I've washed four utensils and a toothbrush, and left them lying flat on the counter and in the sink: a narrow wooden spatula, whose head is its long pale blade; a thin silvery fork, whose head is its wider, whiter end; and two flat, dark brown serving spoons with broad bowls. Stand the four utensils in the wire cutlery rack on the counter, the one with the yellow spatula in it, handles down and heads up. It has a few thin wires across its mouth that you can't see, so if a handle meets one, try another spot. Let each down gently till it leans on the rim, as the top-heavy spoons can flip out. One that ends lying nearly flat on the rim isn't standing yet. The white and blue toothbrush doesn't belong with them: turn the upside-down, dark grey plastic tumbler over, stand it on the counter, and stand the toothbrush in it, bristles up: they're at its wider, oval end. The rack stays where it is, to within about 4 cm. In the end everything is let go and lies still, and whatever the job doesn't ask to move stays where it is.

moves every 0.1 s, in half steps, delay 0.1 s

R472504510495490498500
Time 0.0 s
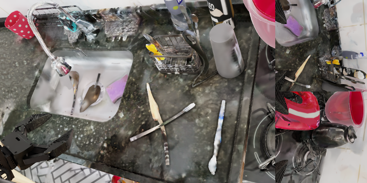C555 R580636282496560580600498506095e516627191 L388636314547558567582499444095e354598187

R442506518491480495500
R406510529485464491494e533478454
R386516533482456488494e552470448
R372522532479448487488
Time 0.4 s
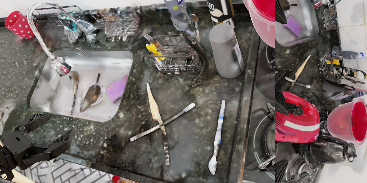C555 R566637287486565575597495524093e520625188 L388636314547558567582499444095e354598187

R367522534482444488490
R367520538486442486486
R365516541488440486490e576468527
R367516540492438486486e581466542
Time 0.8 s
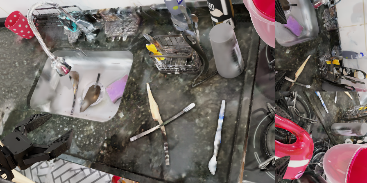C555 R539642294465575556580492560079e531620187 L388636314547558567582499444095e354598187

R371518539494436485490
R371524539494438485486
R373524542496438484490
R374524542498438484487
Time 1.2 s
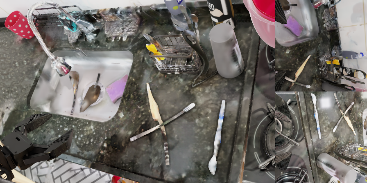C555 R512647301453581534545490589065e543616200 L388636314547558567582499444095e354598187

R374524542500438485490e517482619
R373524542499440483486e500482630
R375524544499442481490
R370522546500444478486
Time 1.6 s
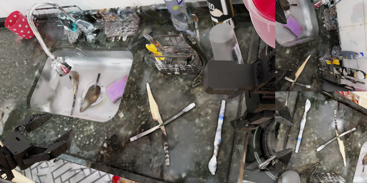C555 R486654308453587510503490599050e544613223 L388636314547558567582499444095e354598187

R367522545498448475490
R375526539496454474489e427462641
R385532537496460476493e421452628
R424540530500472480500
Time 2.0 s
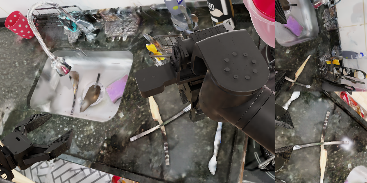C555 R461661315467594493468496595037e531610248 L388636314547558567582499444095e354598187

R445546519499482487500
R470548506499490492500
R482540503e491484519
R494522500e505484513
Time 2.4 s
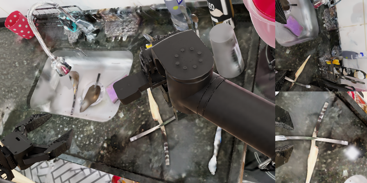C555 R451670317476596489457500590035e521606258 L388636314547558567582499444095e354598187

R508506503
R503500503
hold
hold
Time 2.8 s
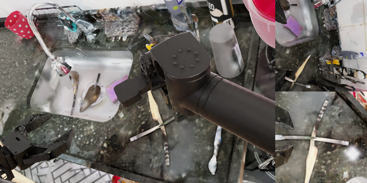C555 R451672317477597489457500590035e522605260 L388636314547558567582499444095e354598187

hold
R503512503
R505524502
R504528498
R500528494
R498520494e502492506
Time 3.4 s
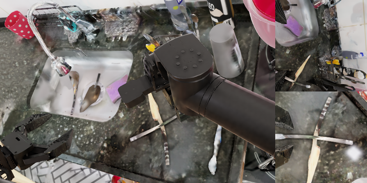C555 R452676318477597490457499590035e522605260 L388636314547558567582499444095e354598187

R498516494e505490507
R505508502499500498489
R505506502500502500489
R500506500500500500483
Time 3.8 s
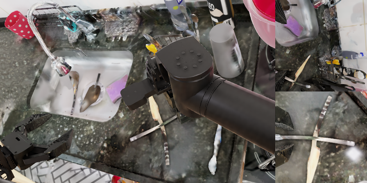C555 R452678318477597489457500590030e522604260 L388636314547558567582499444095e354598187

R499506498500500500488
R499506498500500500477
R501506497500500500481
R501506497500500500489
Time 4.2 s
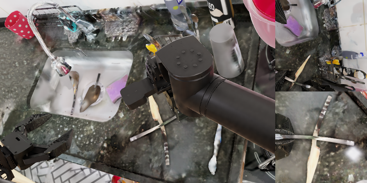C555 R451678318476597489457500590013e522604260 L388636314547558567582499444095e354598188

R501506497500500500489
R501506497499500498489
R501506497
R501506497
R503506497
R503506497
R501506497
R501506497
R503506497
R503506497
R501506497
R501506497
R503506497
R503506497
R501506497
R501486497 L490516517497502499500
R502466499502498499490 L481530536494502496500
R500432511511486500490 L467550561493502494491
R501410523519478499490 L461560577494504496491e436522590
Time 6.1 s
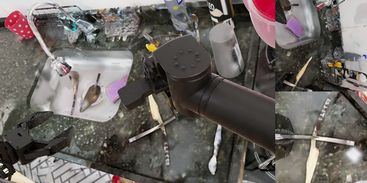C555 R451674317477597489455499589013e523603261 L385641318548559565582496443094e350601194

R504408540533466495490 L454570587494498500483e440520595
R503416549540458492490e534444525 L451574590494494507487
R507412558545460488490e534438525 L456572592493490503483
R513400566550464485490 L460570595492488497488
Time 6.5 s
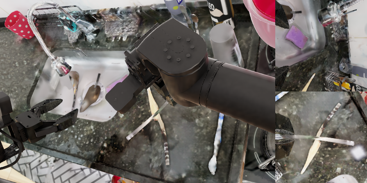C555 R451657325482598507434483573013e529594264 L375655335546563563583494445078e341607212

R510386572554468484490 L458572598491486489484
R511382573553470482490 L457572598489486485488
R508378577552470478490 L459570599488486486483
R511378578550472475490 L460568601487486490488
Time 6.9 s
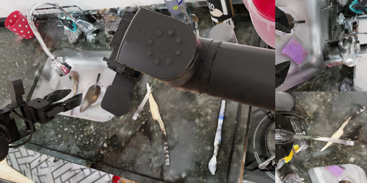C555 R453636339488591539417470546013e534583268 L366671353544565562588484455061e340613231

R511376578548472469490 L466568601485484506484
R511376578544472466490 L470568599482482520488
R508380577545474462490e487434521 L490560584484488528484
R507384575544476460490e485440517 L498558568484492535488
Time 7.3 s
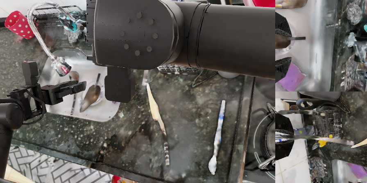C555 R455613354496576565404479519013e534569272 L358686372531575558594487468044e344615254

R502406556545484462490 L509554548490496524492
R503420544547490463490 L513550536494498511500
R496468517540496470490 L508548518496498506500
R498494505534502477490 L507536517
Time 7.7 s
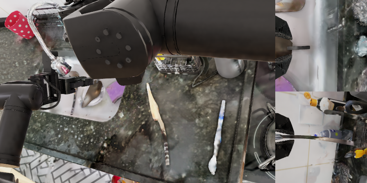C555 R457595366507550586400503506013e531562275 L358698380517583554596499471035e351616268

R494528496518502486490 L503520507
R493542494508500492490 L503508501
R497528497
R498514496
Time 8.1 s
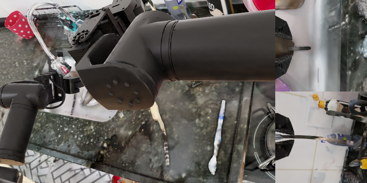C555 R457599366512537592401511508013e529565276 L358701382516583554596500472035e353616270

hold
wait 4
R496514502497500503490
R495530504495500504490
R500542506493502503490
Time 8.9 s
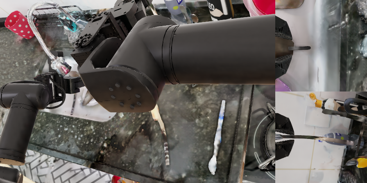C555 R456601366511538592401510508013e529566276 L359701382516583554596500472035e354616270

R501548508494502500490
R502554510490500502490 L512502530
R504562509486500502490 L527506560500502500500
R508568514484502502490 L526512548
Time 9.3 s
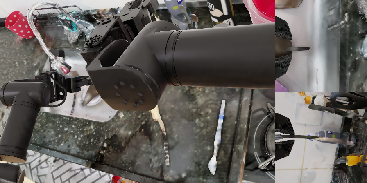C555 R456610368511543589401509508013e527570276 L360702385516583553596500471035e355615273

R506576515482500503490 L510522520
R508578514480500504490 L497526499498500501495
R509574516480502504490e485528500 L499516498500500500495
R508562514484502502490e483526501 L501506502502500499489
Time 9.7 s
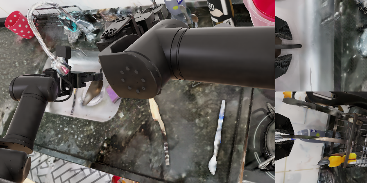C555 R457625371510555583400507507013e525573276 L362706389517583554596500470033e360614280

R505554511484502504490 L499508498500500500491
R503538507488500503490 L497508497498500501486
R503524507494500500490 L500504500500500500489
R502512504 L500504500500500500477
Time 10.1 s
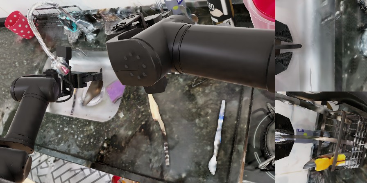C555 R458634374509562578400506507013e523576276 L362707389517582554595500470021e360614280

R500506500 L498504496498500501481
L498504494498500501489
L498504494497500499493
L498506494497500499493
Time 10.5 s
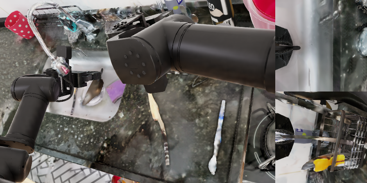C555 R458635374509563577400506507013e522576276 L362707390517582554595500470008e361614280

L496504495498498501493
L496504495
L498504496
L500504496
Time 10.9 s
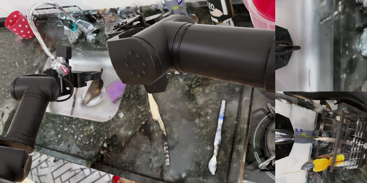C555 R458635374509563577400506507013e522576276 L362707390517582554595500470008e360614280

L500504496
L498504496
L498504496
L501504497
L501504497
L499502498
L499502498
L501504497
L501504497
L499502498
R500500500500500500516 L500484496501500497493
R500500500500500500516 L502466495503500497493
R498484486500500500513 L510432494516500487493
R497468471500500500506 L520400500529500475493
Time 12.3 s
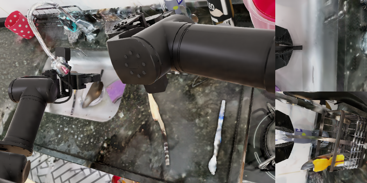C555 R458635373509563577400506507023e523576276 L364704387520582554596496471008e358615275

R495450461 L520400485537498465493
R497438458 L526404478543498458493
R496446469513478495500 L527422467542498456493
R497456482523458488500 L527428467542496456493
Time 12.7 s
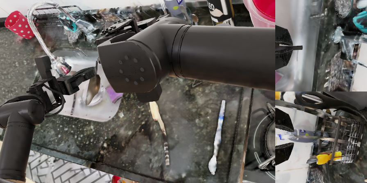C555 R456626365507562578400506503027e528574274 L370686383538558572592478468008e354621256

R512482482525452483500 L531420459542494454493
R509490481525450481500 L536408450539494453493
R510500457526450478500 L537398439528494458493
R503498436526450478500e574494443 L538392430519494462493
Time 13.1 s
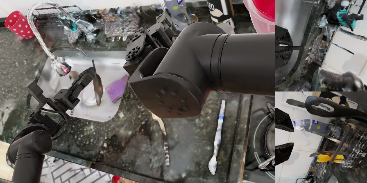C555 R455623360482547586407520470027e541570268 L378671373549522584583457463008e360626238

R498506412525450477500e569496441 L534388421505496472493
R494506403527452476500 L534392414495498478493e473464394
R488510405527456471500 L530388411488500486493e449446398
R483504418531460470500 L536402405477504492493
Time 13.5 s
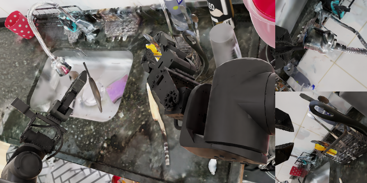C555 R452623343458535584429544445027e553568258 L385652357549512586573439467008e361623218

R475504424533462469505 L532406415470508502493
R472508427534464466505 L526410428468512507493e427440476
R462510425538466467505 L519424453469516513493e410446518
R452512421542470465500e481504521 L515446468468518518493
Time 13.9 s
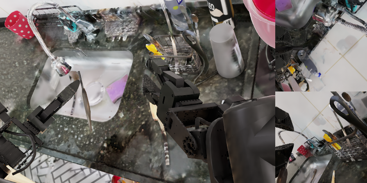C555 R447625328443527578458572445031e555566256 L391637339554533577570431481008e349612209

R438518413543476467500e457522542 L509456485470518521493
R426518407544478471500 L508464494470520521493
R424522421536480476500 L508474503467522525493
R427522439529484481500 L508482510465524530493
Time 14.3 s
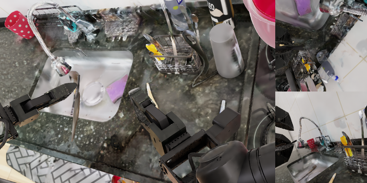C555 R436627313437516576485594468032e546569264 L394631334557559557577437489008e330599225

R441514473520490490500 L520492516466520538493
R450512495508494494500e444512532 L531502522470516543493
R476502506e467498520 L551512524478508546493
R488494503 L560516534487500551493
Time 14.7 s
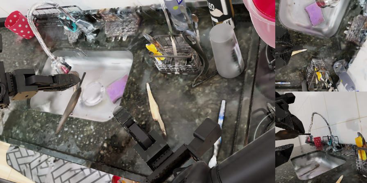C555 R426631308434513574494597478032e535574271 L398631337543584534590457493008e320574255

R499494503 L571520529497498551493
R499494503 L570524532506496550493
R499496503 L563526521506496541493
R499494503 L555522518508496534493
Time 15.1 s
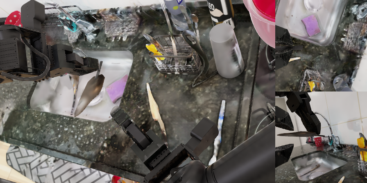C555 R425631308433513574495598479032e533574272 L410635345510594534599490499008e331547286

R499496503 L543514515507496523493
L535508511507498517493
L518502506506498508493
L512496502
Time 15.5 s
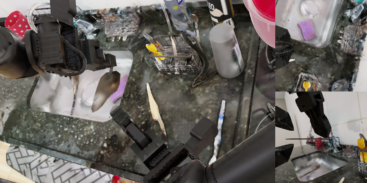C555 R425631308433512574495598479032e533574272 L416638348494593537600506503008e347539299

L506494500
L506494500
L507494501
L505494502
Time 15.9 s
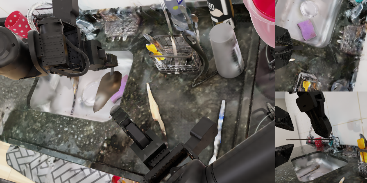C555 R425631309433512574494598479032e533574272 L417639348493592538600506503008e349539300

L505494502
L503496501
L503496501
hold
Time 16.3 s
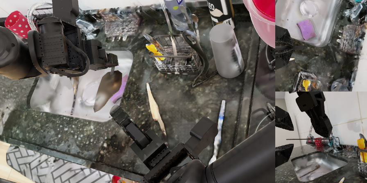C555 R425630309433512574494598479032e533574272 L417638348494592538600506502008e349538300

hold
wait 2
R484506513502498499500
R467512529504498498500
R460512539
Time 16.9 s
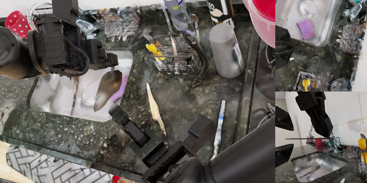C555 R423631311433512573495598480032e531574273 L418638348494592539600506502008e349538300

R458512535
R461510536
R463510535
R478506520499500498468
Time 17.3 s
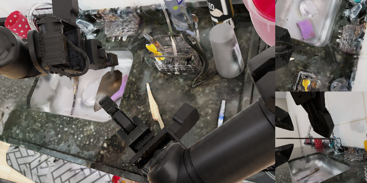C555 R415632319433511573495598481032e525575275 L418638348494592539600506502008e349538300

R493506505499500498468
R501506497499500498477
R502502499500500500495
hold
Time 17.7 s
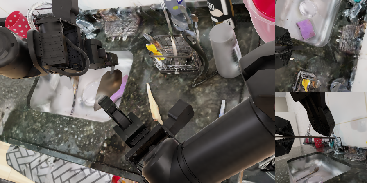C555 R414633320433512573496598481003e523576276 L418638348494592539600506502008e349538300

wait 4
L500502500500500500520
L500502500500500500520
L500502500500500500517
L500500500500500500508
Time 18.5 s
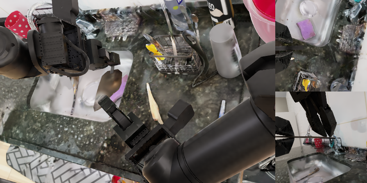C555 R414633320433511573496598481003e523576276 L418638348494592539600506502021e349538300

hold
hold
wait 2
L500484494
L501466487
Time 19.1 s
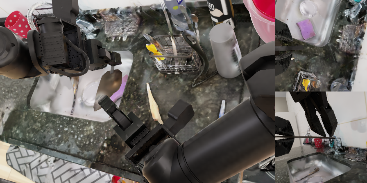C555 R414633320433511573496598481003e523576276 L418637348493592538600506502026e348538300

L505442481
L509428475
R516492496493504503499 L486464482501488493500
R531486491483508507499e544506480 L459508491502476488500
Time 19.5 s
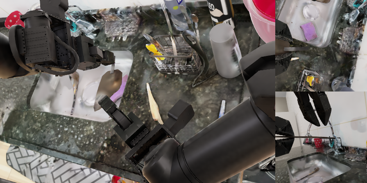C555 R414633320433512573495598480003e525576275 L417628343493592538600506504026e344537296

R553470491475514513499e567504468 L426548488498460484500
R569462493469520515499 L407562480498450479500
R584450499463524520499 L399570477499446477500
R592440507459528526499 L399572475501444476500
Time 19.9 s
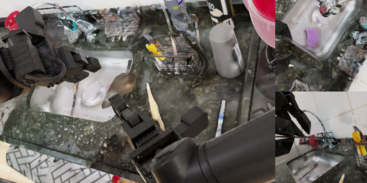C555 R425629317440523576485591461003e537575269 L402636342494592538594493533026e332548286

R594434532463530531499 L402572478503444475500
R589432552466532532499 L405572479504444474500
R579438575466534532499 L409570484506442474500
R562436591468534533499 L410568486504442474500
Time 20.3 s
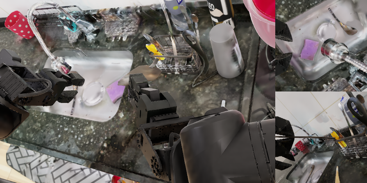C555 R442618323450535579457570442003e552572258 L383649340496591540571474566026e320565266

R547444602467534529499 L412564496503444475500
R534450603464534528499 L414562506503442475500
R519452603463534526499 L422558520501442476500
R513452603464534522499 L427554528499444477500
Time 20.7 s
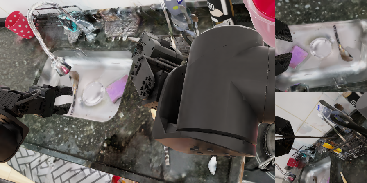C555 R451611341461549578431540440002e551569259 L366662340496591541533463587026e318575253

R507456595465534521499 L431546542499442477500
R504460587465536521499 L438544548496442476500
R498474564468538518499 L447538555496442476500
R496480547476540514499e435492540 L450534558497442477500e546592511
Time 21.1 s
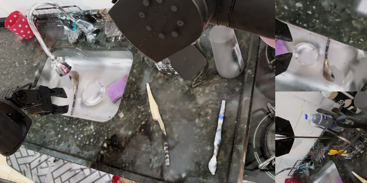C555 R454605358472565571412513454002e540564269 L352673346496593535488464593026e321585254

R489500526481534512499e447506529 L460530554499442477505e557602511
R488516514482528510499 L468532548498442475505
R491532504489516505499 L469526545499442477505
R493536503494508502499 L472522542499440477500e568568539
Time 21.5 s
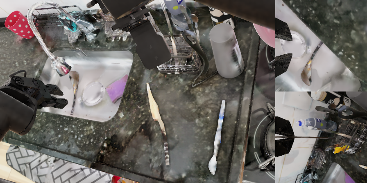C555 R453605364483573567403501475002e531564275 L343680354496595531447472580030e331601258

R497526499 L479522537497442477500e575564545
R497510499 L482522536499440477500
L481518536500440478500
L482520536500440478500
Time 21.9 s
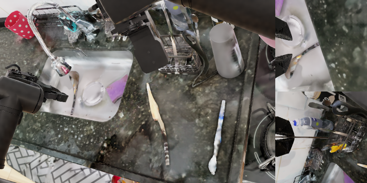C555 R453609364484574565403500477002e530566275 L337686360497596527415483550032e344611267

L484530535498440479500
Re504488500 L486538534498442479500
Re504486500 L495546528499456483500e567494567
R503496501 L502548525501470487500e554488556
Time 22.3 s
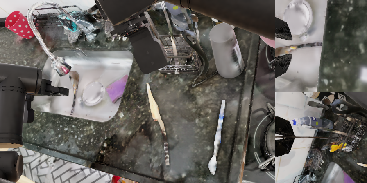C555 R453610364484574565403499477002e530566275 L332693366498597525401494513032e356612279

L509544516500484489500
L507532512501492493500
L505516507
L507508501
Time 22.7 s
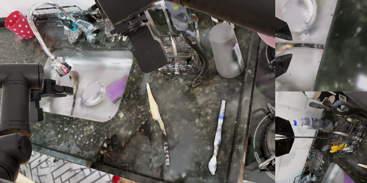C555 R453609364484574566403500477002e530565275 L331701368500597525400499502032e363610286

L503500503
L503500503
L503500503
L505500502
L503500503
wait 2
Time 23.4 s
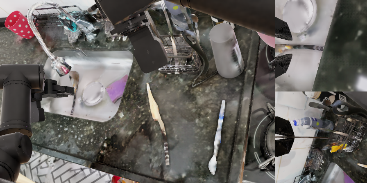C555 R453609364484574565403500477002e530565275 L332701369500597526400500502032e363610287

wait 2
R497514503
R494530507
R497544503
R497550499
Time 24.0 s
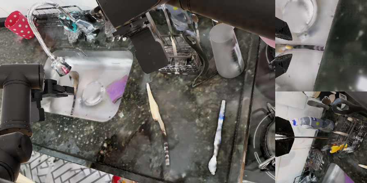C555 R452612365484573566403500477002e530566275 L332701369500597526400500502032e363610287

R500556500496498502499 L500512500500498500500
R502560499495498504499 L500522500498496501500
R507568501495502504499 L502526499
R509574501493502503499 L503522501
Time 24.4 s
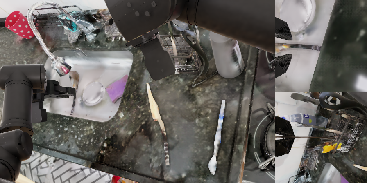C555 R452622366482574565403498476002e529570275 L332704369499597525400499500032e364609288

R506576500489500505499 L500516500
R505570502487500505499 L502512499
R503560501489500505499 L500508500502498499491
R503552501491500504499 L500506500500498500491
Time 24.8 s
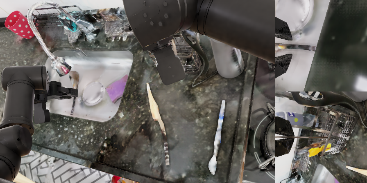C555 R453635366479577560403492476002e529575274 L332707369500597525400500500031e364608290

R502538499493500503499 L499506498500500500484
R502528499 L500508496500500500488
R499514498 L501508493497500499477
R497508497 L502508490497500499481
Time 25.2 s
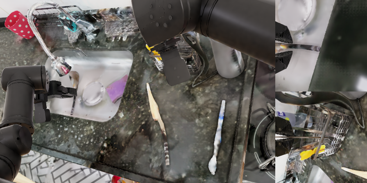C555 R454641367478579557403490477002e527576274 L332707370499596527400499499015e365608290

R497504499 L502510488497500499488
R497504499 L504510488497500499493
R499504498 L504510488497500499493
R499504498 L504510488497500499493
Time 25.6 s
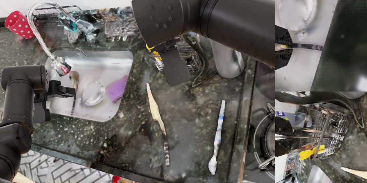C555 R454642367478579557403490477002e527577274 L332707371499596527400500499008e364607291

L504510488
L504510488
L504510488
L504510488
L504510488
L504510488
L504510488
L504510488
L504510488
L504510488
L504510488
L504510488
L504510488
R500500500500500500516 L504494488
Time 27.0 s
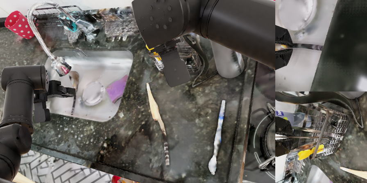C555 R454642366478579557403490477002e527577274 L332707371499596527400500499008e364608290

R500500500500500500516 L504478488498502501493
R504482490500500500513 L498460494505508507493
R509464479500500500506 L496452500510512509493
R512444471 L497466497517520515493
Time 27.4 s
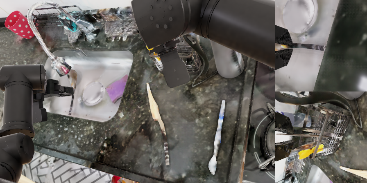C555 R454640365478580556403490477016e528576273 L332701370499596528400499502008e364612284

R515430470 L497476497526528520493
R509434466492518512500 L507488486529532523493
R504442464481538523500 L511488480529532527493
R491462458476544530500 L529480475529530529493
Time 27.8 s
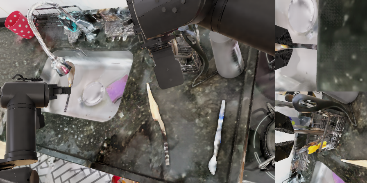C555 R456628358479581555402484487017e534575271 L334695371494588547404482520008e362622266

R485472454475546532500 L539470473530528531493e518534382
R479474446473544535505 L553460467528528531493
R475470441473544535505 L561456466528526531493
R475468441473544535507 L572448465529526533493
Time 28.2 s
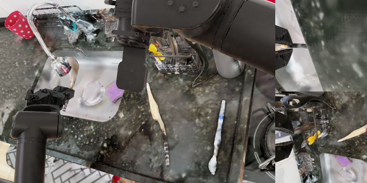C555 R454620349478586547411463525019e535583268 L342687367487573567416456531008e365628243

R473466440474542537500 L577448461527526532493
R475468441474540537506 L581446460528524531493e479478409
R476470443472540538500 L583444459531522533493e471472419
R478472448473540539505e500516489 L590446456530524535493
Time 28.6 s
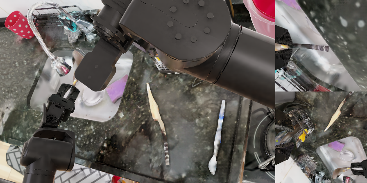C555 R450614338470587539436451560026e533591264 L356674362483551584435430529008e365627224

R480474452473538539500e504506494 L591446458529522533493
R493482468471536534505 L590448456532518530493
R493488479469536535500 L592446455534518529493e477476466
R487502490472530531500 L591448453534518529493e470478480
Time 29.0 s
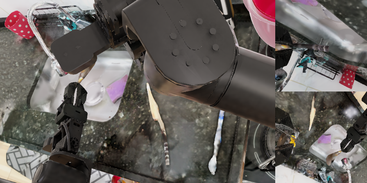C555 R448609331457584531471454584031e532594263 L372661355485524596458411516008e363622213

R482514499475524528500e495506498 L592442455535520531493
R479526507482514518500e501496502 L593448452534520529493
R486530512492508506500 L589448454535520527493
R490520506 L587448453536522524493
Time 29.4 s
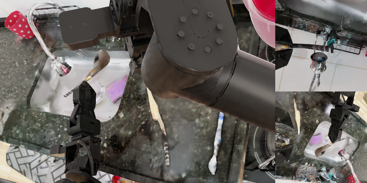C555 R445612331447581526491464593032e530597262 L390647346496494600480402493008e359619210

R493508499 L583448454534522525493e480494510
L571458462528520521493e480496515
Re514486503 L560464468525518518493
Re517484504 L545472477518512512493
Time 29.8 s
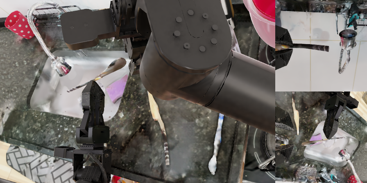C555 R443614331446581525492465594032e529597263 L405636338512471595493404472008e357619210

R505498502 L532480484512508508493
L517488493508506503493
L506496498
hold
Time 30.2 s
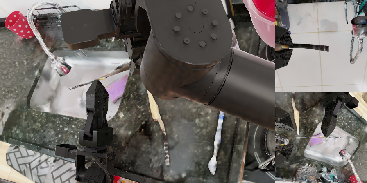C555 R444614332447581526492465593032e530596263 L410633335519465592496407465008e356619212

hold
hold
hold
hold
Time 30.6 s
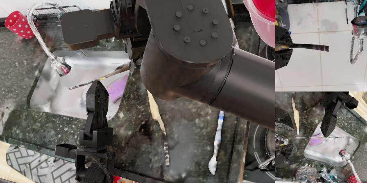C555 R444614332447581526492465593032e530595263 L410633335519465592496407465008e356619212

R485518506501498497500
R469534513501498493500
R462544512
R464544513
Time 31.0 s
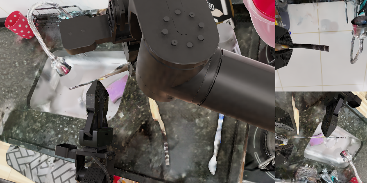C555 R440618333449582526491465593032e528596264 L410633335519465592496407465008e356619212

R469546513
R469550509
R480530504498500501468e492502501
R491514499498500501468e501496502
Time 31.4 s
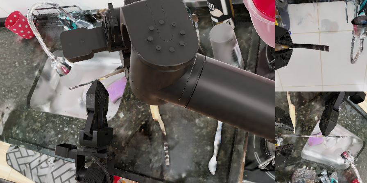C555 R434626336449582526490465593028e524598265 L410633335519464591496407465008e356619212

R501500502500500500477
R503500501500500500495
hold
hold
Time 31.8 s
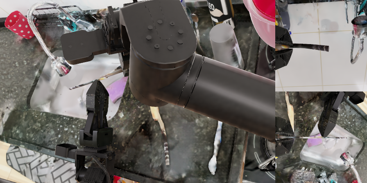C555 R434627336449582525490465593002e524597265 L410633335519464591496407465008e356619212

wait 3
L500500500500498500520
L500500500500498500520
L498502501500500500517e493500505
L500504500498500501508e492498506
hold
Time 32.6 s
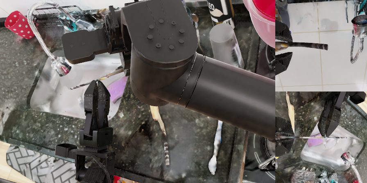C555 R434627336449582525490465593002e524597265 L410633335519464591496407464025e356619212

hold
hold
hold
L495508483
L492514466
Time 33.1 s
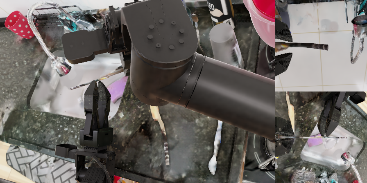C555 R434627336449582525490465593002e524597265 L410633335519464591496407464026e356618212

L488526444
L485532433
R509486507507494495499 L491514454500508511500
R519472514515486489499e528460514 L502488480504516520500
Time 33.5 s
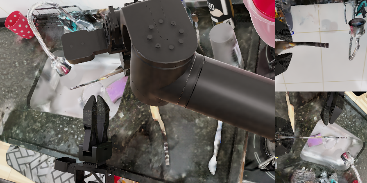C555 R434627336449582526489464593002e525596265 L408636325520464591497407464026e353615208

R535454527525478481499e543440519 L504466494513526531500
R548440536530474474499 L506468493519530540500
R557426543536472467499 L502478495523530545500
R563420547539470464499 L503486497524530546500
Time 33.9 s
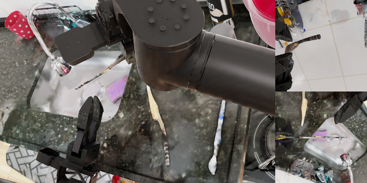C555 R440617340455584532468452582002e531586268 L410630323545462581510412453026e341607213

R565416551538470460499 L501494497526530548500e448460546
R567414552537474459499 L499496498528528547500e456462545
R559420549536474457499 L496500500528526547505
R553428543533476456499 L498500501528528547505
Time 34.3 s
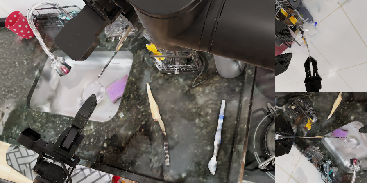C555 R451602349470584546438446557002e537571270 L411628322572468562525429434027e330599223

R540446533533478454499 L498502501530528546506
R530456524532478452499 L498504501530528546500
R521474513529484449499 L500506500530530546505
R515480511530492446499e475466517 L501506502530530546500e476452551
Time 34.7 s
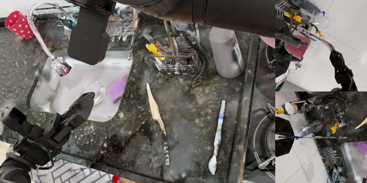C555 R458592355489578561415461535002e537559272 L412629321591484539529455415032e322590235

R503492501528498447499e460472523 L503508503529532544500e482456551
R497500499527504450499 L503510503527534543500
R495512498521504457499 L506512504527536543505
R492522497518504464499 L510514502526536541500
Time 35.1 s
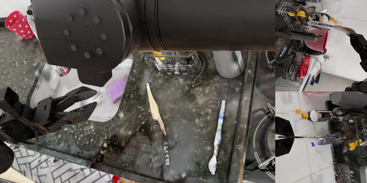C555 R460590356516564575406488531002e531554276 L414631321598509515516482403035e319580247

R497530499512502478499 L513516505525538539505
R497538499505500487499e480490508 L515518505523542538500
R502526499501502493499e488482503 L518520508523544538500
R502506499 L520526507521546539500
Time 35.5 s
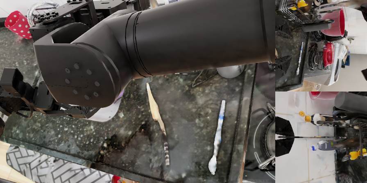C555 R460596356526555579405499532002e525553278 L417635321593536491490500400040e320568264

R503496501 L521530504519548535505
L522536502518550534505
L523544499517552530506
Re497476499 L528542504516554528500
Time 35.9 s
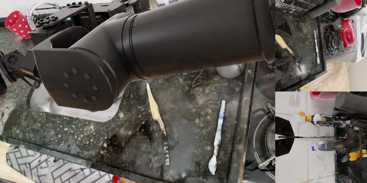C555 R459596356526554580405500532002e524551278 L421641322574559469456508410044e333552289

Re497472499 L529546503514554524505
R501494502 L532546504513556521500
L531552502510558518500
L535554505511558515500
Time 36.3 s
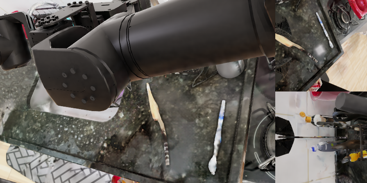C555 R460596356527554580405500532002e524549278 L427649323547574451424506436048e354550306

L533562501510554513500
Re497478499 L532566498507550512500
Re496476500 L527568493504538509500
R501496502 L524568490502526506500
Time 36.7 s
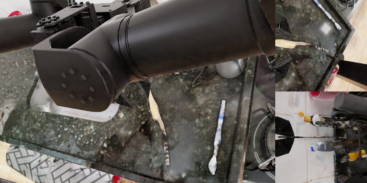C555 R460597356527555579405500532002e523547278 L432661323520581444405501468049e376559314

L512558486502514504500
L507548486501506502500
L505524491
L504508494
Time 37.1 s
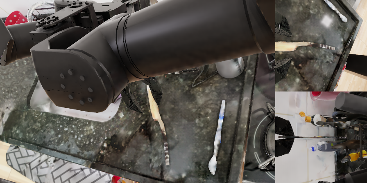C555 R460596356527554580405500532002e523546278 L434671321512582444403499477049e385568315

L504500498
hold
hold
hold
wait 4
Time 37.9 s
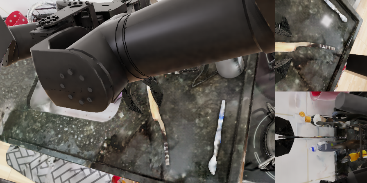C555 R460596356527554579405500532002e523546278 L435671321512582444403499477049e385568315

R499520503496500502499
R500538504494500502499
R502550506493500503499
R503550507493500503499
R506552510488500503499 L498510501
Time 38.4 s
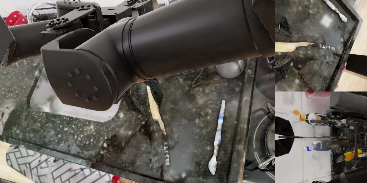C555 R460603357525557578405499531002e523549278 L435671321512582444403499477049e385569314

R507558512484500502499 L498520501500502500500
R508564518483502505499 L497526499
R508570520481502506499 L497526499
R510572520479502507499 L497518499
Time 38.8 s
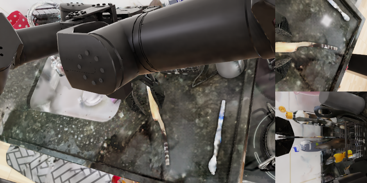C555 R461614360523566571405500531002e522553279 L435675321512582444402500478049e387572314

R510568520480502508499 L497514499
R507556517483502507499e496540502 L500508500500500500490
R507548512487500505499e496540500 L500508500500500500490
R502538506489500505499 L500506500500500500484
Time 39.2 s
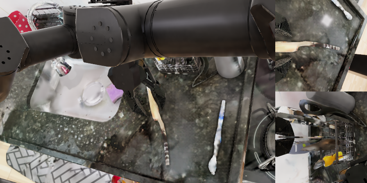C555 R462626364520576562405500531002e521558279 L434677321512582444402500478045e388575313

R506526504493502503499 L497506499500500500489
R501512502 L497502499500500500474
R501510497 L500502500500500500478
R499506498 L500502500500500500483
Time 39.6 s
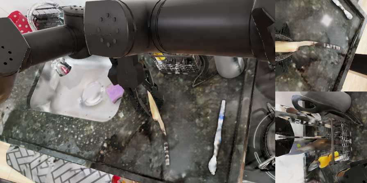C555 R463630365519578559405499532002e520560279 L434678321512582443402500479027e388575313

R501504497 L499504498500500500488
R501504497 L500504500501500502488
R499504498 L500504500501500502488
L500504500
L497504499
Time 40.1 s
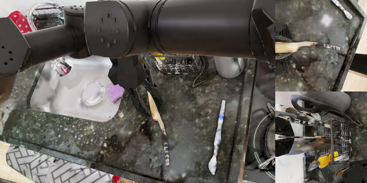C555 R463630365519578559405499532002e520561279 L435678321512582444402500479025e388575313

L497504499
L497504499
L497504499
L497504499
L497504499
L497504499
L497504499
L497504499
L497504499
L497504499
L497504499
R500500500500500500516 L498484501
R500500500500500500516 L496464502502500499490
R498482490500500500513 L496432512511506489490
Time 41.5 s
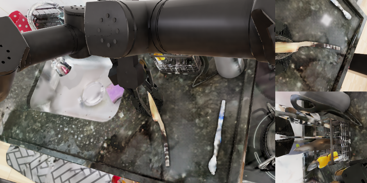C555 R462631365519579559405499532008e520561279 L435676320512582443402500479025e387572314

R495464478500500500506 L496410521520512481490
R491442473 L499400529530520472490
R490434472 L501404532538524467490
R501434471495506515500e534492488 L506408534542524465490
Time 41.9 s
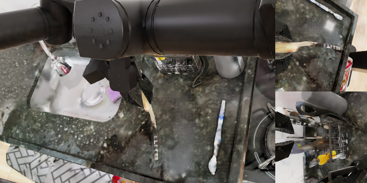C555 R461624359519579558405500532017e523559279 L434661324519588456402517492025e376555314

R514438470487514531500e552502480 L508410536544522464490
R556460479479528539513 L513414536550520470490e393456452
R585478486475536539513 L515416537555516475490
R605490493471542534522 L525418533556512479490
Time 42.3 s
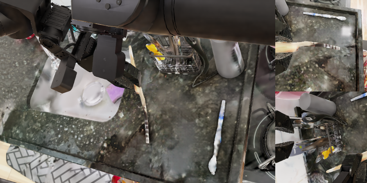C555 R466614353508588546412485544023e532558275 L434646332532593483408535517025e357544306

R612492494467544531516 L524422536558506482490
R607506496464544528523 L525422533557502487490
R599518498463542526516 L526420530557498487490
R584530498461542527523 L532414530559494486490
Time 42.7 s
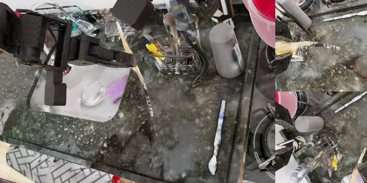C555 R486614351498598522433483572047e540560270 L437631341541589521412532535025e341543295

R574532500461542527517 L533414527557492485490
R546526500464540524524 L534412525555488486490
R519520499468536522517 L533414523555484486490
R496536500481524517517e481502512 L529430512552484494490
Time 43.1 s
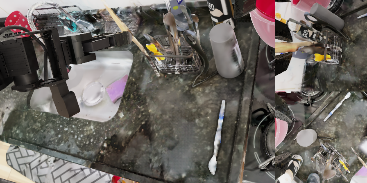C555 R498619350482598497459495591072e539563271 L443612350544567560411523540025e335546290

R491556499489516509511e489510505 L521448504548482500490
R496554495494508500506 L516480498536486504490
R494544496 L510510492525488507490
R497528497 L504530494510492504490
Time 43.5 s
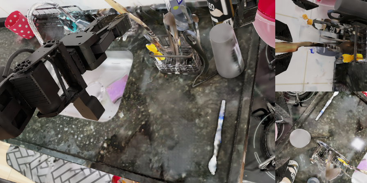C555 R496628350475596492468499595085e536565272 L447601353535542584406511534025e341548297

R501512497 L502540495503498503490
L497528499
Re501488502 L497514499
R504502500e501488502
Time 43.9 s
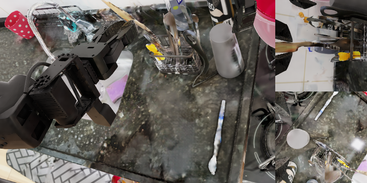C555 R495631350474596492468500595086e536566272 L447607352532539586406507532025e347550301

R508496503
R503496503
hold
hold
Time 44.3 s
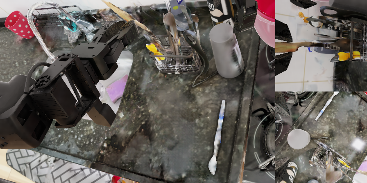C555 R496631350475597492468500595086e536565272 L447607352532539586406507532025e347550301

hold
hold
hold
L497514499501498497490
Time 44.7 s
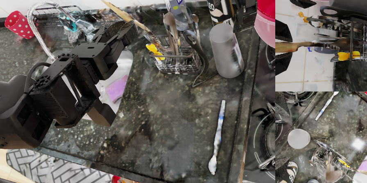C555 R496630350475597492468500595086e536564272 L447607352532539586406507532025e347551301

L496530500
L495550493500500500490
L499552492503500501490
L498562490504500500490
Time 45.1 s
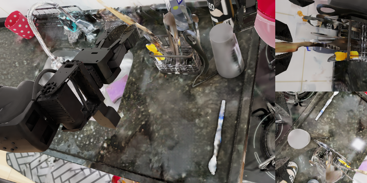C555 R496630350475597492468500595086e536564272 L446611353532536587405509531025e348555303

L499568492506500500490
Re501484502 L497580493508500499490
Re501482502 L499584492510500498490
R499522503 L498588494508500499490
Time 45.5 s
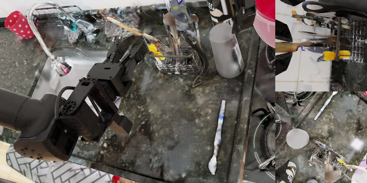C555 R495631350475596492468500595086e536564272 L447622352533528590406508532025e353564305

R486548504 L499584498506500500490
R478572494496500502500 L500568500506500498490
R476580490 L502554499506500498490
R480568489 L501538497
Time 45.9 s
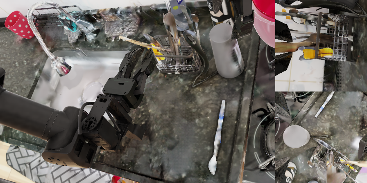C555 R494639351475597493469499595086e534566273 L446636353534522591406508533025e358576306

R482556488 L503526497
R489532494500500500460 L504512498
R493516494500500500460 L501510497
R495504498498500501464 L501506497
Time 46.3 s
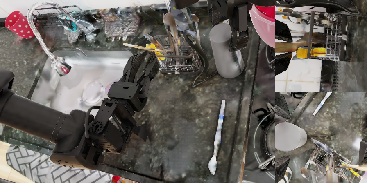C555 R492648350475597492469500595072e533570273 L446640353534521592406508533025e360580306

R498504496498500501481 L503504497
R498504496500500500485 L503502497
R498504496500500500485 L504502498
R499504498498500501485
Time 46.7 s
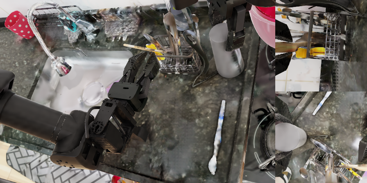C555 R491648350475597492469499595060e533570273 L446641353533521592406508532024e360580306

R499504498
R499504498
R499504498
R499504498
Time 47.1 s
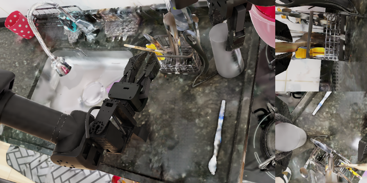C555 R491648350475596492469500595060e532570273 L446641352533522592406508533024e360580306

R499504498
R499504498 L498500501502500499495
R499504498
R500500500 L500500500
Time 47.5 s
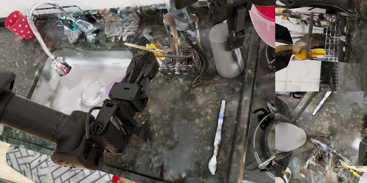C555 R491648350475596492469500595060e532570273 L447641352534521592406508533013e360580306

L500500500
hold
hold
hold
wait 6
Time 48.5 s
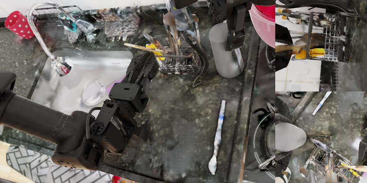C555 R491648350475596492469500595060e532570273 L447641352534521592406508533013e360580305

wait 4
R500482500 L500500500500500500516
R501464497 L500500500500500500516
R504436490497504503490 L492492482500500500512
R508414484496508506490 L486484462500500500505
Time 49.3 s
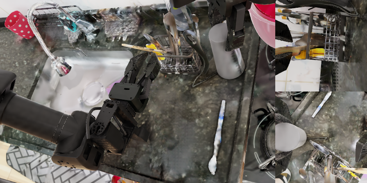C555 R491645348475596490469502595060e534568273 L447640352534520592406508533025e360580305

R509420453482518514490 L478478442
R507434423470528521490 L475470435498504501500
R499454420465532525490 L472474408496524491516
R486462426463532526490 L468478383497540482516
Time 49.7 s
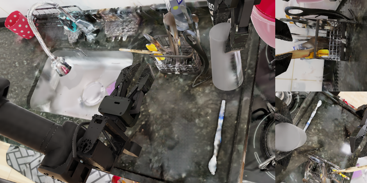C555 R492631336462590478483516597060e542565268 L444634339539519590408510538029e354579302

R470474434461532527490 L466502367497548482530e402494426
R461478443462532524490 L482512362498552484522e430502436
R452484448462532524490 L495534368501544491532
R447486455464530524490 L511542372507538497523
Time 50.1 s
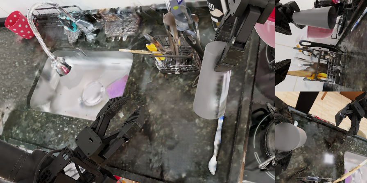C555 R485627322440573466501543590060e547568264 L441632312571511570430521568058e339578291

R448492463470526521490 L526542396506536500531
R451494471475522519490 L528536427504532500522
R463494479482516514490 L531520472504520500515
R472494486489510509490 L535512505500508500506e517512510
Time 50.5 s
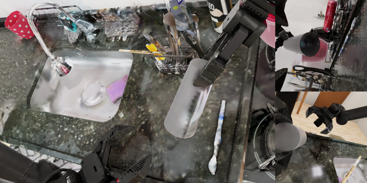C555 R475626314425556464509562578060e548573262 L446639294585507552448518583090e342584292

R485494495495504504490 L522502512e508506503
R496494500 L506500504
R499492503
R499494503
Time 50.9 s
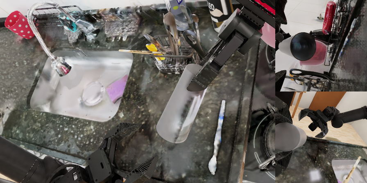C555 R473626313423553464509565575060e548575261 L450639295587507550450519585094e344585293

R499494503
R499492503
R499494503
R501496502
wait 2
L522506512500498500500
L543510525500496500500
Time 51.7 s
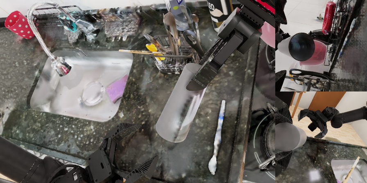C555 R473626313423553464509565576060e548575261 L450640295586507550450518584094e345585293

L556504531
L554502530
L552500530
L550498531
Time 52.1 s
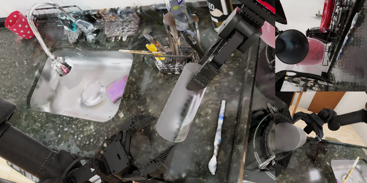C555 R473626313423553464509565576060e548575261 L460642300585508551448519583094e352588297

L532496519501500497462
L512494508502500499462
L502498504500500500467
L502498504500500500482
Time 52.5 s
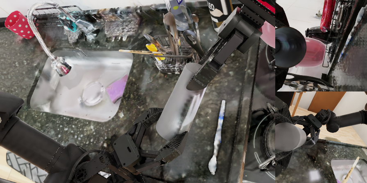C555 R473626313423553465509565576060e548575261 L465642303586507551449519584074e356589300

L502498504500500500483
L500498504500500500483
L500498504500500500483
L501498502
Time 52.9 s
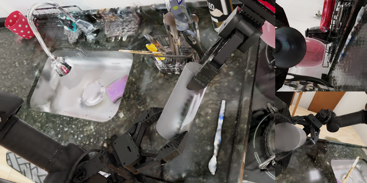C555 R473625313423553465510565576060e548575261 L465642303586507551449518584074e356588300

hold
R499500498500500500520
R499500498500500500520
R500500500500500500516
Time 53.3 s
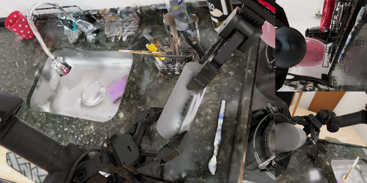C555 R473625313423553465509565576067e548575261 L465642304586507551449518584074e356588300

R501502502500502500508
hold
hold
hold
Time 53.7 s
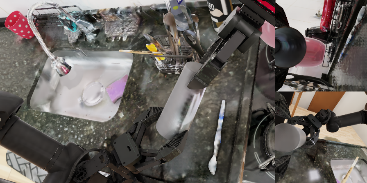C555 R473625313423553465510564576079e548574261 L465642304586507551449518584074e356588300

hold
R516490506
R531480513
R548470526
R553466528
R548470527514492492500 L496500500490496506490
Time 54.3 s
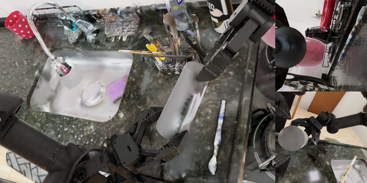C555 R479621315422552464509565575079e549572261 L465642304586507551449518584074e356587300

R542474523526484485500 L491500499478494514490
R521484513534478482500 L485498495463494520490
R504496505535476481500 L481496495455490523490
R496508491534472483500e519472488 L482490494452488520490e466428501
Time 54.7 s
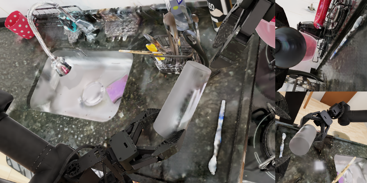C555 R485618319432566467505549587079e550566261 L463643304581528552441529576074e353580301

R498514484534470483500e521474483 L486490493450486516490e469432498
R505526472530468483495 L488488496453484511490
R503534462529464486495 L491488495455484506490
R505548450525462487492 L492490497456482503490
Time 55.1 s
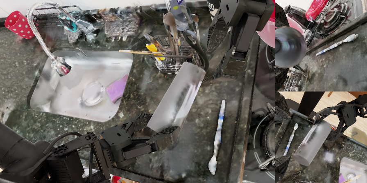C555 R485622315448580471489528595077e554563258 L459643303570555545429546554074e347567301

R506554441522460491494 L492490497457482501490
R504556438520462492493 L496486500461482501490
R502554438525464492495 L494486502461482501490
R499548440527464493493 L496486500461484501490
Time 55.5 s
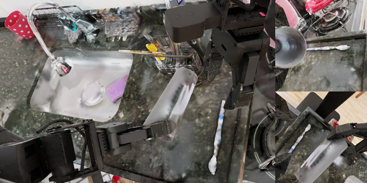C555 R485632305462589474464512593070e559564252 L456644301562570534422557526074e343560299

R496546439527464493494 L493484503464484502490
R493542442529466492492 L493482503462486503490
R493540442532468493494 L488484503458486504490
R490538446530468494493e520518455 L483482511455484506490
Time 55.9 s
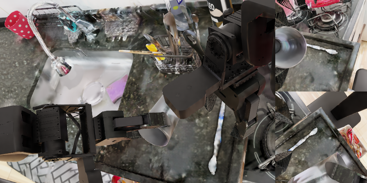C555 R484641295472595487442494581062e563566244 L454643299556581516418557498074e339555295

R489538444529466492495e515522459 L478484509452486509490
R480542448527464491493 L475482513450486510490
R477544451523464488494 L473486509446488512490
R467548462516462482492 L476488510445488514490
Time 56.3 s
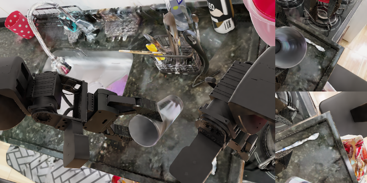C555 R482648286481598503423483562055e565569239 L448640297549586488415544470074e337552293

R457548470510462478494 L478490509445486514490
R453558485507464475494 L484496504447486513490e529508527
R454566493502468473500 L491500504447484513490
R466568497500478480500 L496510502455486512490
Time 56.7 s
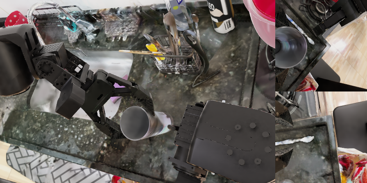C555 R475659282496600509409493540047e558574249 L444638297543580458416519449074e341552297

R475564497500486489500e456544529 L500522504463488511490
R490554498498494494500e477538507 L500532500474494506490
R493542494 L500540500486496504490
R497520499 L499526498493498503490
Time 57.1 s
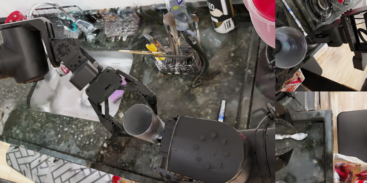C555 R471670282502600508405500532046e550581256 L444642298542571444419501441074e347555302

R500508496 L499510498
hold
hold
hold
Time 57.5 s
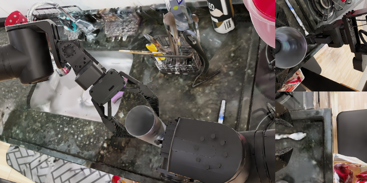C555 R471672282502600508405500532046e550582256 L444644298541571443419499441074e349556303

R500512494
R499524487
R500528489
R500524496
R500518500502498499495 L501508497
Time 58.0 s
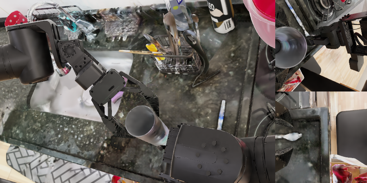C555 R471676281502600508405500532046e549584255 L444644297542571443419499441074e349556303

R499514498499498498495 L501516497
R498510496499500498489 L501516497
R498506501500500500491 L500514500
R499506498500500500486 L501510502
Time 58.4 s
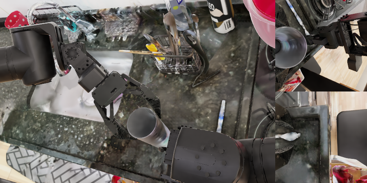C555 R471678281503600509405500531039e548585256 L444646297541570442419499441074e349557304

R500506500500500500490 L499508503
R500504500500500500476 L498506501
R501504497500500500478 L498506501
R501502497498500501483 L499506503
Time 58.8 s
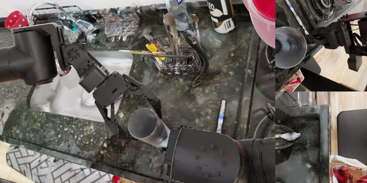C555 R471678281503600509405500531023e548585256 L444647297542570442419499441074e350557304

R502500499500500500490 L499506503
R504498498500500500490 L498506501
R502500499500500500490 L498506501
L499506503
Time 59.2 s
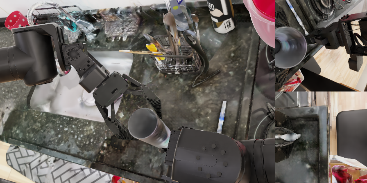C555 R471678280503600509405500531020e549585255 L444647297542570442419499441074e350557304

L497506503
L496506502
L496506502
L497506503
L497506503
L496506502
L496506502
L497506503
L497506503
L496506502
L496506502
L497506503
R500478500 L497506503500500500521
R500458500498500501490 L496506502500500500521
R493424509495502509490 L490488513500500500518
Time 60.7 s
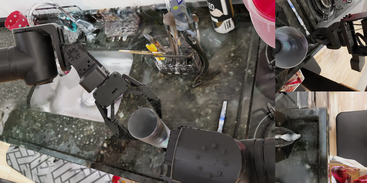C555 R471676280503600507405500531020e550583255 L444648297542570442419499441080e350557304

R489402515490504513490 L486466523502500499509
R482380529483506522490 L478444540
R473370533476508532490e526464485 L473430548
R472364547472514536490e517478489 L465418556
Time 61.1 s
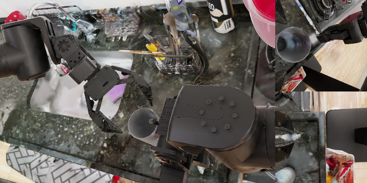C555 R468656280490599494406493533020e553576255 L439641301541570442419498441094e347555302

R466368543466518538490 L461414557
R461372540463520537490 L453414554
R458370539461520536490 L445416549
R455370538460522534490 L439418547
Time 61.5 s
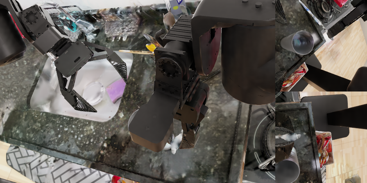C555 R460629286463588470415480549020e554572255 L430625310540570441419498442094e341551297

R455372538459522532490e473510524 L439418547
R452372535459520532490e469512528 L465448530
R448374531459518532490 L491478515
R450376532458516529490 L501494502
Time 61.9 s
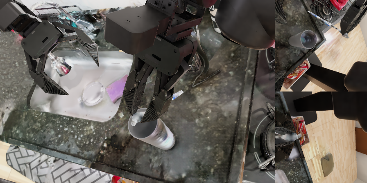C555 R451603293438564454429480567020e549573261 L420614317541571443419499441094e337550293

R450374532459516526490 L501496502
R455386527457514527490 L501496502
R464402522454510530490 L500496500
R479450513459504526490 L500496500
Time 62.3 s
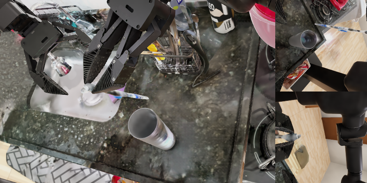C555 R441578298423533445440491579020e543573266 L420614317542571443419499441094e337550293

R492490506466500523490
R498522501478500514490
R499538498488500507490
R501524497495498504490
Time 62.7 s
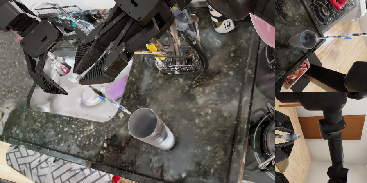C555 R440576300419511442441499581020e539578267 L420613317542570443419500441094e337550293

R499510498
hold
hold
hold
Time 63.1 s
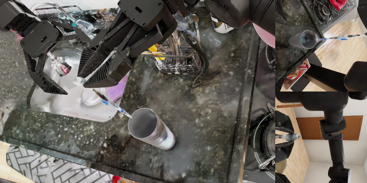C555 R439578300420509441441500581020e539581266 L420613317542570443419500441094e337550293

hold
R500526496504500498490
R500550496507502495490
R500564494
R498564496501500497490
R497572497500500496490
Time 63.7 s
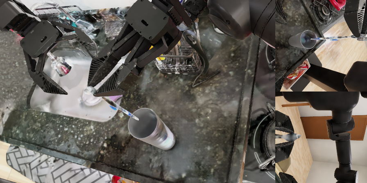C555 R439588299420513442441497581020e539584265 L420613317542570443419500441094e337550293

R496578495
R495588493502500495490
R492596492503500492490
R487592490503500492490
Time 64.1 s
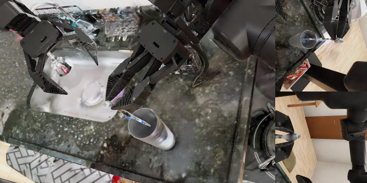C555 R439604299420518443441498581020e536589263 L420613317542570443419500441094e337550293

R485590489502500490490
R487576490503500492490
R490562491504500494490
R493544494
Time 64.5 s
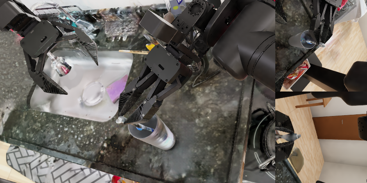C555 R436621297421525443441498581020e534594262 L420613317542570443419500441094e337550293

R494530496500500496490
R497516497
R497504499
R500502500500500500517
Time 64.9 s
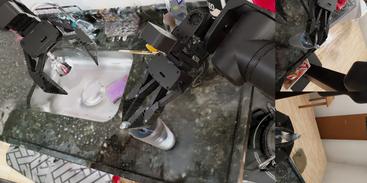C555 R436626297422527444441499581020e532595262 L420613317542570443419500441094e337550293

R500500500500500500517
R500500500500500500513
R500500500500500500505
R500500500
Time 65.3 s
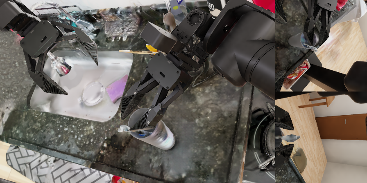C555 R435626297422527444441499581034e532595262 L420613317542570443419500441094e337550293

hold
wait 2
R513494510
R527486519
R543470534
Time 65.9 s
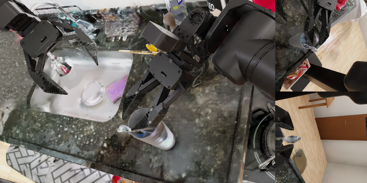C555 R437626297422527443441499580034e532595262 L420613317542570443419500441094e337550293

R551460544
R560458551
R565460553
R539474536e502470516 Le503490503
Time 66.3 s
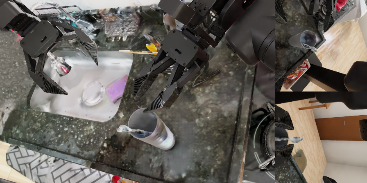C555 R448619304423527443440499580034e533591264 L420613317542570443419500441094e337549293

R511488517e502480510 Le503490503
hold
hold
hold
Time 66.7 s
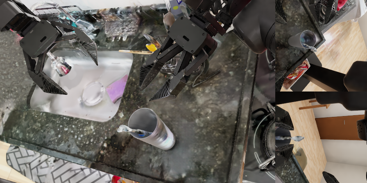C555 R451617308422527443441499581034e534588266 L420613317542570443419500441094e337549293

hold
hold
hold
hold
hold
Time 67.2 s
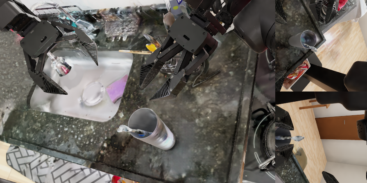C555 R451617308422527444441499581034e534588266 L420613317542571443419500441094e337548293

hold
hold
hold
hold
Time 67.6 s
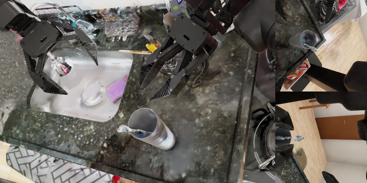C555 R451617308422527444441499581034e534588266 L420613317542570443419500441094e337548293

hold
hold
hold
hold
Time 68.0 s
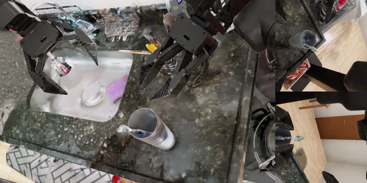C555 R451617308422527444441499581034e534588266 L420613317542570443419500441094e337548293

hold
hold
hold
hold
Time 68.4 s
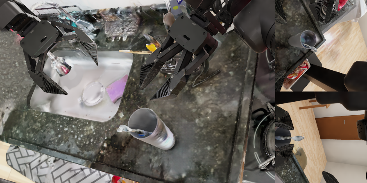C555 R451617308422527444441499581034e534588266 L420613317542570443419500441094e337548293

done
